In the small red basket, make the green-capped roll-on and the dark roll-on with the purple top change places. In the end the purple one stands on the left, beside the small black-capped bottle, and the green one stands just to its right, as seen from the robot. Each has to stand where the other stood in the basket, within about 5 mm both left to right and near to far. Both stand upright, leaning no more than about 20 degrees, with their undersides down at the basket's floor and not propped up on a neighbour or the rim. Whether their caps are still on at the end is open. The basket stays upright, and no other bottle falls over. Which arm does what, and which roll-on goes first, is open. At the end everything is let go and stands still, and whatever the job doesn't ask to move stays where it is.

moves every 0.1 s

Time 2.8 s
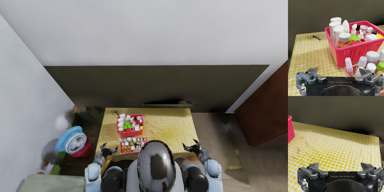C552 R587780347475557579595499530104e583742201 L424783343519560578597502475104e437743198

R487500507500500500460
R473500513500500500460
R464497517501499501460e515503508
R475497512501499501460e521495504
R474500508499498500462
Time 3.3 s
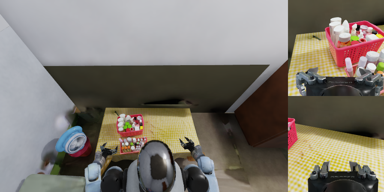C552 R576781353476557578595499530042e587744204 L424783343519560578597502475104e437743198

R469502510499499500474
R462497514500499500489
R474498509e517504511
R474497509e538493514
R469501508498499499500
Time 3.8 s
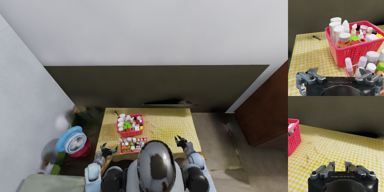C552 R563781358477558578596499529024e597746211 L424783343519560578597502475104e437743198

R460500508498498500500
R472499505
R473500504499498500500e538496536
R468501505498499499500e546497554
R461500505498498499500
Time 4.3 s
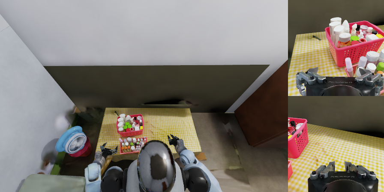C552 R547782361477561575595499530024e619744232 L424783343519560578597502475104e437743198

R472498504
R472498504498498500500e519506552
R467501503496499498500e519508570
R463499505497498498500
R474499503
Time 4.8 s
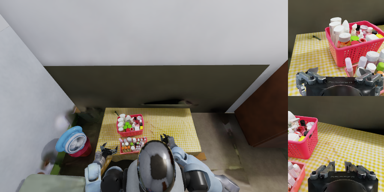C552 R532782362476565572595500532024e623751260 L424783343519560578597502475104e437743198

R475500502497499499500e495511548
R469503499494500498500e488514563
R462499502496498498500
R474499502498498499500
R475502499496499498500e477511540
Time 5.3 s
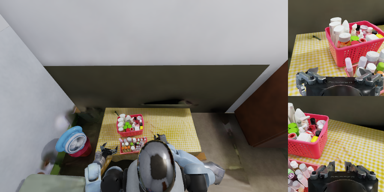C552 R518783361477572566595500533024e616757283 L424783343519560578597502475104e437743198

R470504496493500497500e469513548
R463502498493497500500
R478500500496500498500
R493499502498502496500e517377637
R490499501496501492500e486366635
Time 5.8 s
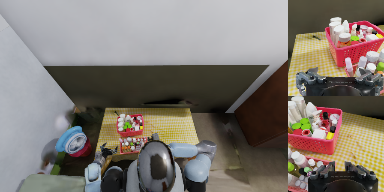C552 R505784358475578558594505534024e612745315 L424783343519560578597502475104e437743198

R482501499493501491500e457386608
R476501500492501491500e444417575
R484497507497500495500
R483501498494500497500
R479504490490500496500e469483517
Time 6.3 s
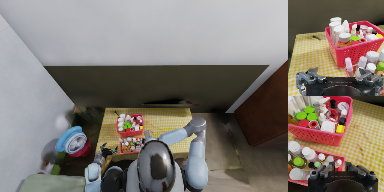C552 R493786353484589543594500534024e592713347 L424783343519560578597502475104e437743198

R476500493492500497500e467479517
R485499499495501498500
R489501496494500498500
R489501495494500498500e483479508
R490501497495500498500e483472509
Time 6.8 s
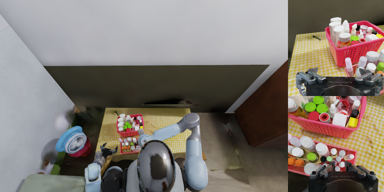C552 R486787349488594532594501534024e581706353 L424783343519560578597502475104e437743198

R494500500497500498500
R496501499
R495500497498500499500e490482504
R495500497497500499500e489479504
R496499501498500499500
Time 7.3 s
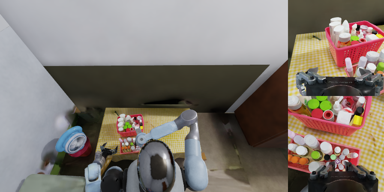C552 R483787347490596526594500534024e575697355 L424783343519560578597502475104e437743198

R497501499497501498500
R497501499
R498500501
Re499494500
Re499494500
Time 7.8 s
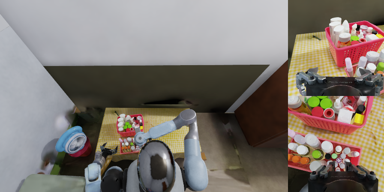C552 R482787346491597524594500534024e573697355 L424783343519560578597502475104e437743198

hold
hold
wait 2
R499515501
R498530502
R501524500 Le484486495
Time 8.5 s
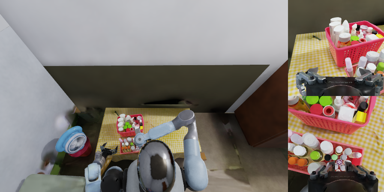C552 R482794347492597524594500534024e572699355 L424782343518560578597502476104e436742197

R501519499 Le479481494
R499522501 L502503497
R501523499 L501500500
R501518500 Le482484496
R499512500 Le478480496
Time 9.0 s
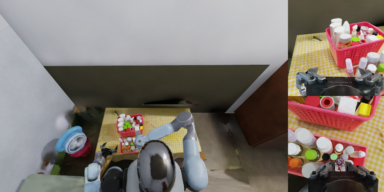C552 R482803347491597524594500534024e571704355 L424782343518560578597502476104e431737196

R500509500 L501502498
R499505500
R500504500 Le484484498
R499502500500499501488 Le484485498
R500501500500499501488 L500502499
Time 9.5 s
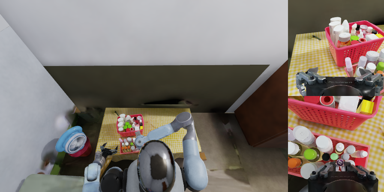C552 R482805347491597524594500534020e571705355 L424783342519561577597502475104e426732195

R501500500500500500491
R501500499500500500494
R501500499500500500494
R500500499500500500494
R501494500500500500504
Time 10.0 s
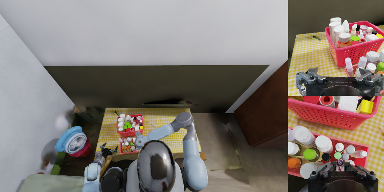C552 R482805347491597524594500534018e571705355 L424783343519560578597502475104e424732195

R502488500
R501481501 L512497509499504500460
R500477500 L523495519498508501460e458500522
R499476500 L529490525498510501460e448501531
R499484501 L520494514498507501460
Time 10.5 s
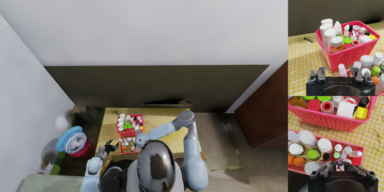C552 R483796347491597524594500534018e573700355 L431781349525563573594502466057e410731203

R499482501500494500500 L521494513499506501461
R500476500500489500500 L529497513496506501474e463499531
R498470502501488501500 L536493517496508502489e440480546
R499481500501493500500 L524496509498506502500
R500483500500493500500 L524499505497505502500
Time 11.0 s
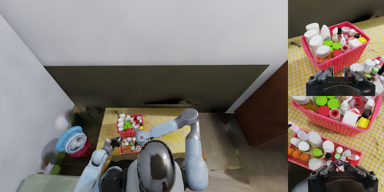C552 R483786347488597523588500548018e577693355 L443780355530568567591501458026e391727220

R502480499500490500500 L531500506494505502500e450466557
R502475503501489501500 L539498507494507504500e447461575
R501484500500493501500 L524499503497505503500
R505488501500493501500 L525500500496504503500
R509489499500489500500 L532502500493503504500e474462581
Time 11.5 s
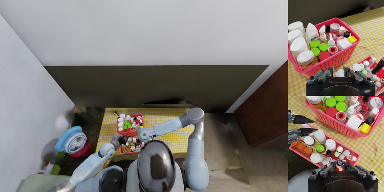C552 R485779347484597520578500562018e583687353 L458781357531576557588499453026e373716246

R511486502501488500500e519479492 L539499501493505505500e485488582
R506491501500493500500e510480495 L520500501496503505500e496501547
R515494503501493500500 L528501497494502505500e502512557
R524496501500489500500 L535503494491501506500
R527495502500489500500 L537504492490501507500e514509585
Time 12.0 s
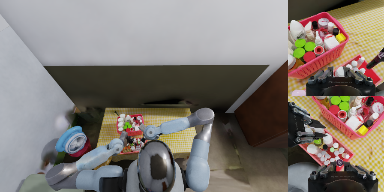C552 R493775348480597517566500575018e595680348 L470783355527584547588498452026e371715274

R529497501500490500500e534485481 L533506488488501509500e519511584
R533500502500490500500e533474476 L525508487488500510500e523511578
R534500503501491499500 L519505490491500508500e523508560
R523500502500495499500 L511502496496500504500
R519500502500496499500e506465484 L505500501
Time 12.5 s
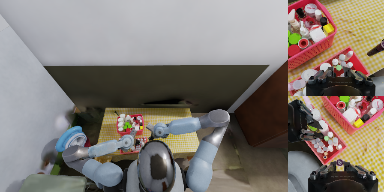C552 R506775348478597513554501584018e607669338 L479787349517593533589500454026e378719301

R519500502501496500500e506469483 L502499501e500487509
R519500503501497500500 Le498483509
R515500501 L499499502
R512500501500498499500e501483491
R509500501e497480492 Le499487506
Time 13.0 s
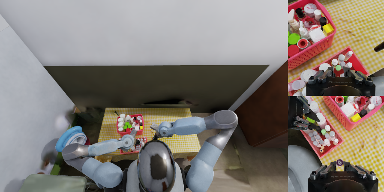C552 R514775349477597512550500587018e610659331 L479787349517593533589500454026e378715303

R507500502 Le499482508
R506500500500499500500 L498499502
R506500500e496483493
R506500501500498500500e491477493
R507499502 Le500483507
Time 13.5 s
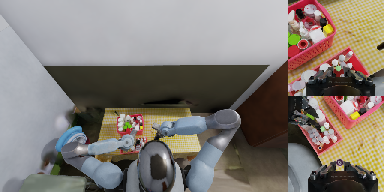C552 R517775350477597512547500588018e609652329 L479787350517593533589500453026e378712305

R504500501 Le500481508
Re493487497 L498499501
Re492487498
R501499501
hold
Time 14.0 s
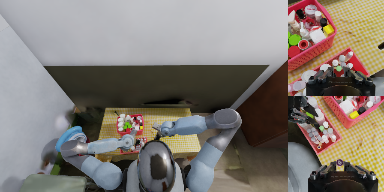C552 R517776350477597512547500588018e607649328 L479787350517593534589501454026e378708306

hold
hold
hold
hold
hold
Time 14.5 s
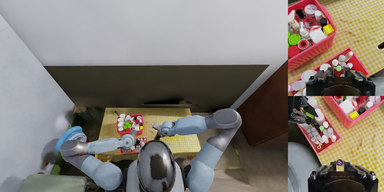C552 R517775350477597512547500588018e607649328 L479787350517593534589501454026e378708306

L501515499
L502530498
L501536496
L501532498
L500518500
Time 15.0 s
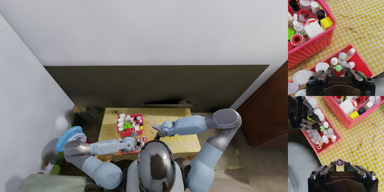C552 R517775350477597512547500588018e607649328 L480799350517593534589501454026e379712307

L500514499e503497507
L501514501e503497508
L500513502
L500509502
L500506500
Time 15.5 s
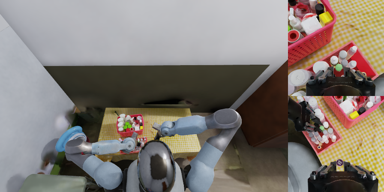C552 R517775350477597512547500588018e607649328 L480804350517593534589501454026e380712309

L500504500
L501503500499500500487e502495505
L501502500500500500487e502495505
L500500502501501500491
L501500501500501500495
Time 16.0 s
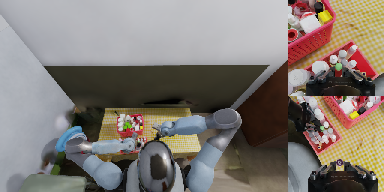C552 R517775350477597512547500588018e607649328 L480805350518593533589500454018e381711310

L500500501500500501495
L500500501500500500495
L500498500500504500505
L499496499500508500500
L502495497500513500500
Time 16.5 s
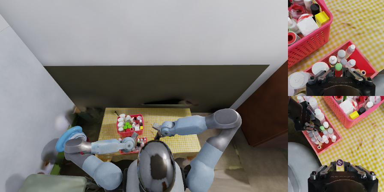C552 R517775350477597512547500588018e607649328 L480804350520593531584500446018e380709309

L503496495500517500500
L503497495500518500500e496481500
L502499496500516501500e498479503
L500500499501510501500
L502501498500511500500
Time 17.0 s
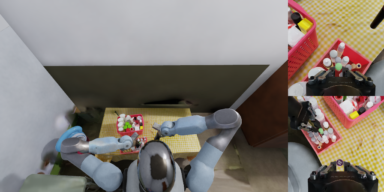C552 R517775350477597512547500588018e607649328 L482803347528593525566500425018e378702308

L503501497500516500500e501483506
L501502500500514501500e503480509
L500502501500512501500
L500502500500506501500
Le502495504
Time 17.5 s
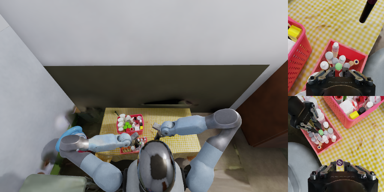C552 R517775350477597512547500588018e607649328 L483804347532593519551501414018e379697310

hold
hold
hold
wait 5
L501502500
L501504500
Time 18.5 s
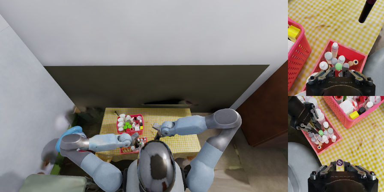C552 R517775350477597512547500588018e606648328 L484804347532593519551500414018e379696311

Re486482497 L499505500
Re480476496 L498504500e505485509
R503499502 L499502500500500500514e505484509
L497501500500501501507
L498501500
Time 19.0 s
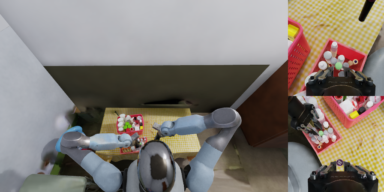C552 R517775350477597512547500588018e603644327 L484805346532593519550500414026e381693314

hold
hold
hold
L499490500
L498480500
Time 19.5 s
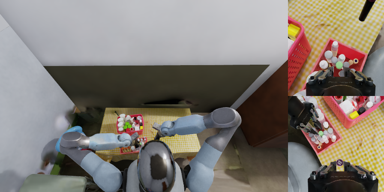C552 R517775350477597512547500588018e602642327 L483803346531593519550500414025e380691313

Re482482496 L499469499
Re477477495 L500463499e495474489
R503500502 L501467500e498472493
L493470504500501502500
Re481484496 L487469504498500504500
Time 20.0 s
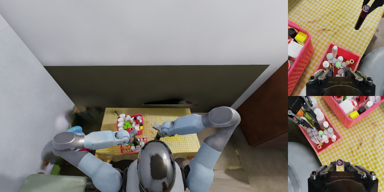C552 R517775350477597512547500588018e596638326 L481787346531594517551499414025e379678308

Re477480495 L488474508500500504500e512451499
R487500501501501500500 L482483508500501504500e509459493
R470500499500503500500 L473489508498501505500
R466499500500502500500 L471490512499500505500
R466499502501503501500 L470493511499499504500
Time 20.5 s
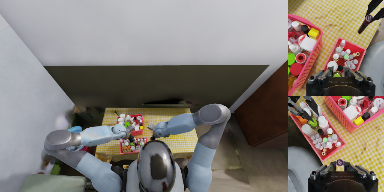C552 R507775349478597512551500586018e584635330 L470780349525596514550499413025e382661304

R464500502501504501500 L467497508499499503500
R466501501501503500500e476509516 L468498507499499503500
R466501503501504500500e481515518 L469499505499499503500e502483485
R464502500500505501500 L468499504499500503500e503482486
R466502501500504501500 L470499503499500503500
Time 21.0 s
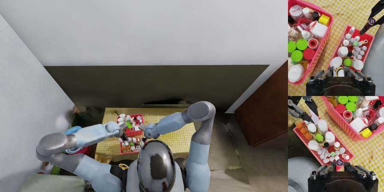C552 R491776348479597514557500582018e573640337 L455779351520597511550500413025e383653297

R479502502e493516513 L481499503
R484503503501503501500e501523516 L493500501e511482501
R482505500500504501500 Le518476507
R481504500500503501500 L496500500
R484503501501503501500e495519512 L498500500
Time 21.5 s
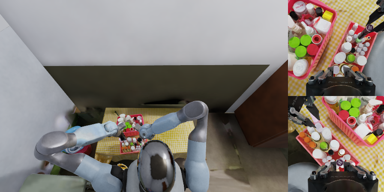C552 R483776349480597516561500579018e570648343 L452779351520597511550500413025e387646296

R488503502e502525514 Le517481507
R489504497499502501500 Le523475509
R490503499 L496500500
R491503500500502500500e497515508
R491503500e500521509 Le523479508
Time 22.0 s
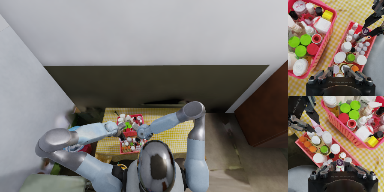C552 R480777349481597516563500577018e572657348 L452779351520597511550500413025e391642298

R490503498 Le528474510
R491502498500501501500 L497500499
R495502499e496507503
R496502498e497507503
R496503498
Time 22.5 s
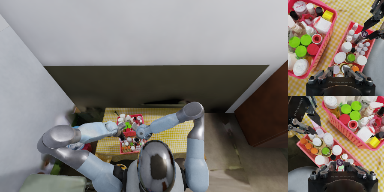C552 R478777349480597516564500576018e573663350 L452779352519597511550500414025e396637300

R496502499
R497502499
hold
hold
hold
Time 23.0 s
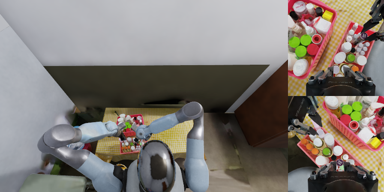C552 R477778349480597516564500577018e572663350 L452779351519597511550500413025e397636301

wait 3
R500508502
R500516503
R501524502e502532510
R500526500e504539510
R500531498
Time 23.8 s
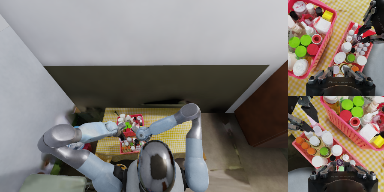C552 R477788350480597517564500577018e572674353 L452779351519597511550500413025e398636301

R499533499
R501532499
R501529499e503536504
R502523501e507535503
R502519499
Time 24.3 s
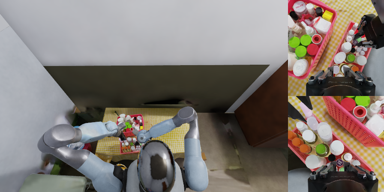C552 R478802350480597516564500577018e572688355 L452779351519597511550500413025e398636301

R501512501
R501509501
R500506500e504513500
R500505500e504514500
R500503500
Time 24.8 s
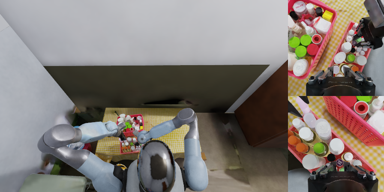C552 R478805350480597516564501577018e573693355 L452779351519597511550500413025e398636301

R500502501
R501502501500500500514
R501501501500500500506
hold
hold
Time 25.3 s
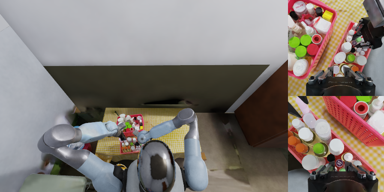C552 R478806350480597516564501576025e573693355 L452779351519597511550500413025e398636301

hold
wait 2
R500490500
R500479500
R499478500501506500500
R500485499501513500500e502509500
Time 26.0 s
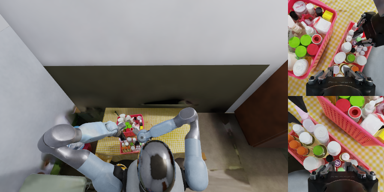C552 R479799351482597519570499572024e574690355 L452779351519597511550500413025e398636301

R500491496500515500500e502519500
R501493494499515501500
R503493495499515501500
R504494495500515500500
R504495495500514500500e499515499
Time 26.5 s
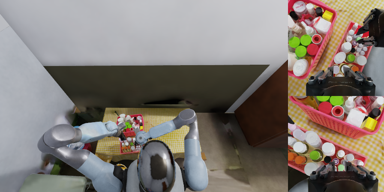C552 R481796350488596523587499549024e574696355 L452779351519597511550500413025e398636301

R503497493499512500500e501516499
R503499494499509501500
R503499496500507500500
R505499496500507500500
R504499495500507500500
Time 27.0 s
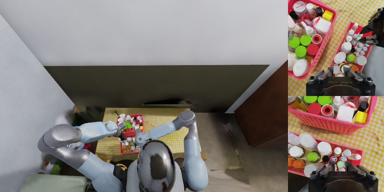C552 R483796349491596525594500534024e573700355 L452779351519597511550500413025e398636301

R505499495499507500500
R502499496499504500500
R500499497
R500500498
R499500498
R499499498
R499499498
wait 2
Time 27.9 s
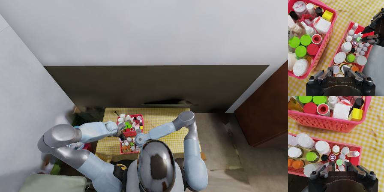C552 R484795348493597525596500529024e573701355 L452779351519597511550500413025e398636301

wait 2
R500508500500498500500
R499517500500496500500
R501520500
R501517501
R500513501
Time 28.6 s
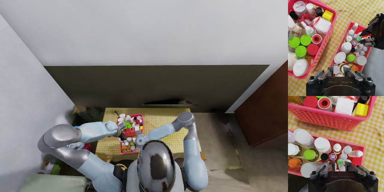C552 R483802347492597524595500533024e573704354 L452779351519597511550500413025e398636301

R500511501
R500507501
R501505501
R500503501500500500487
R500502501500500500487
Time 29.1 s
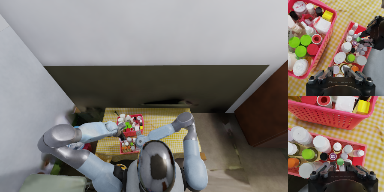C552 R483804347492597524595500533019e572705354 L452779351519597511550500413025e398636301

R500501502501500500491
R500501501501500500495
R501501500500500500495
R501501500500500500495
R501499500500500500505
R501498500
R499498500
R497498500
R496499500
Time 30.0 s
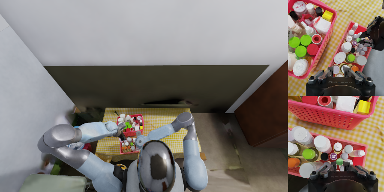C552 R483804347492597524594500533017e572705354 L452779351519597511550500413025e398636301

R498499501
R499500501
R500501501
R500502501
R500502501
R500502501500501500514
R500502501500501500507
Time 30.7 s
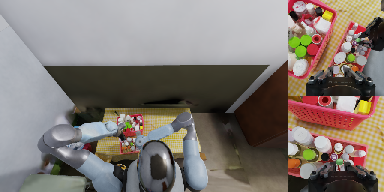C552 R483805347492597525595500532023e572706354 L452779351519597511550500413025e398636301

hold
hold
hold
hold
R500489500
R500478500
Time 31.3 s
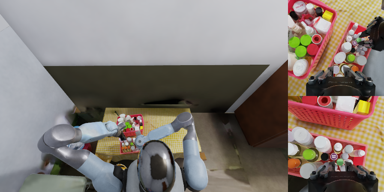C552 R483803347492597524595500532025e573704354 L452779351519597511550500413025e398636301

R509462501
R521454501
R528464501
R531477499
R532485498
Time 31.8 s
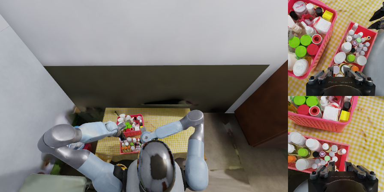C552 R495787348492597525595500531025e586695352 L452779351519597511550500413025e398636301

R521489499
R517493498e517483493
R518495498e518482492
R519496500
R515498499
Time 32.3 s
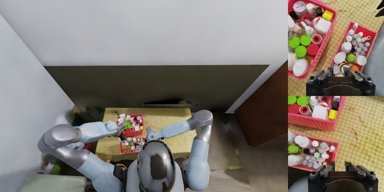C552 R504784348492597525595500532025e595689348 L452779351519597511550500413025e398636301

R512498499
R509498499
R507498499e506489496
R506498500e505487496
R507498500
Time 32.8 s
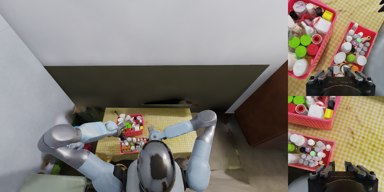C552 R508784348492597525595500532025e599686346 L452779351519597511550500413025e398636301

R507499499
R507499499
R505499500
R502499499
hold
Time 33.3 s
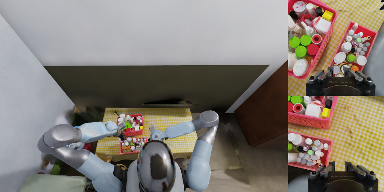C552 R510783348492597525595500532025e601685345 L452779351519597511550500413025e398636301

hold
hold
hold
hold
hold
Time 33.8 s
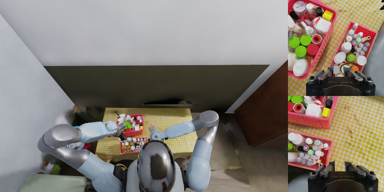C552 R510783348492597525595500532025e601685345 L452779351519597511550500413025e398636301

hold
hold
hold
hold
hold
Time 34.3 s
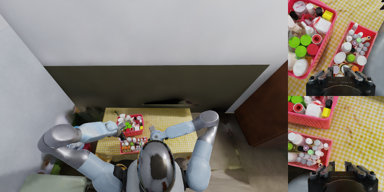C552 R510783348492597525595500532025e602685345 L452779351519597511550500413025e398636301

hold
hold
hold
hold
hold
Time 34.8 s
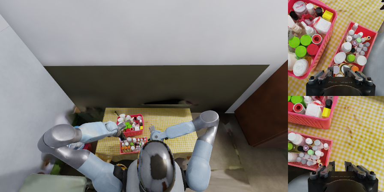C552 R510783348492597525595500532025e602685345 L452779351519597511550500413025e398636301

done
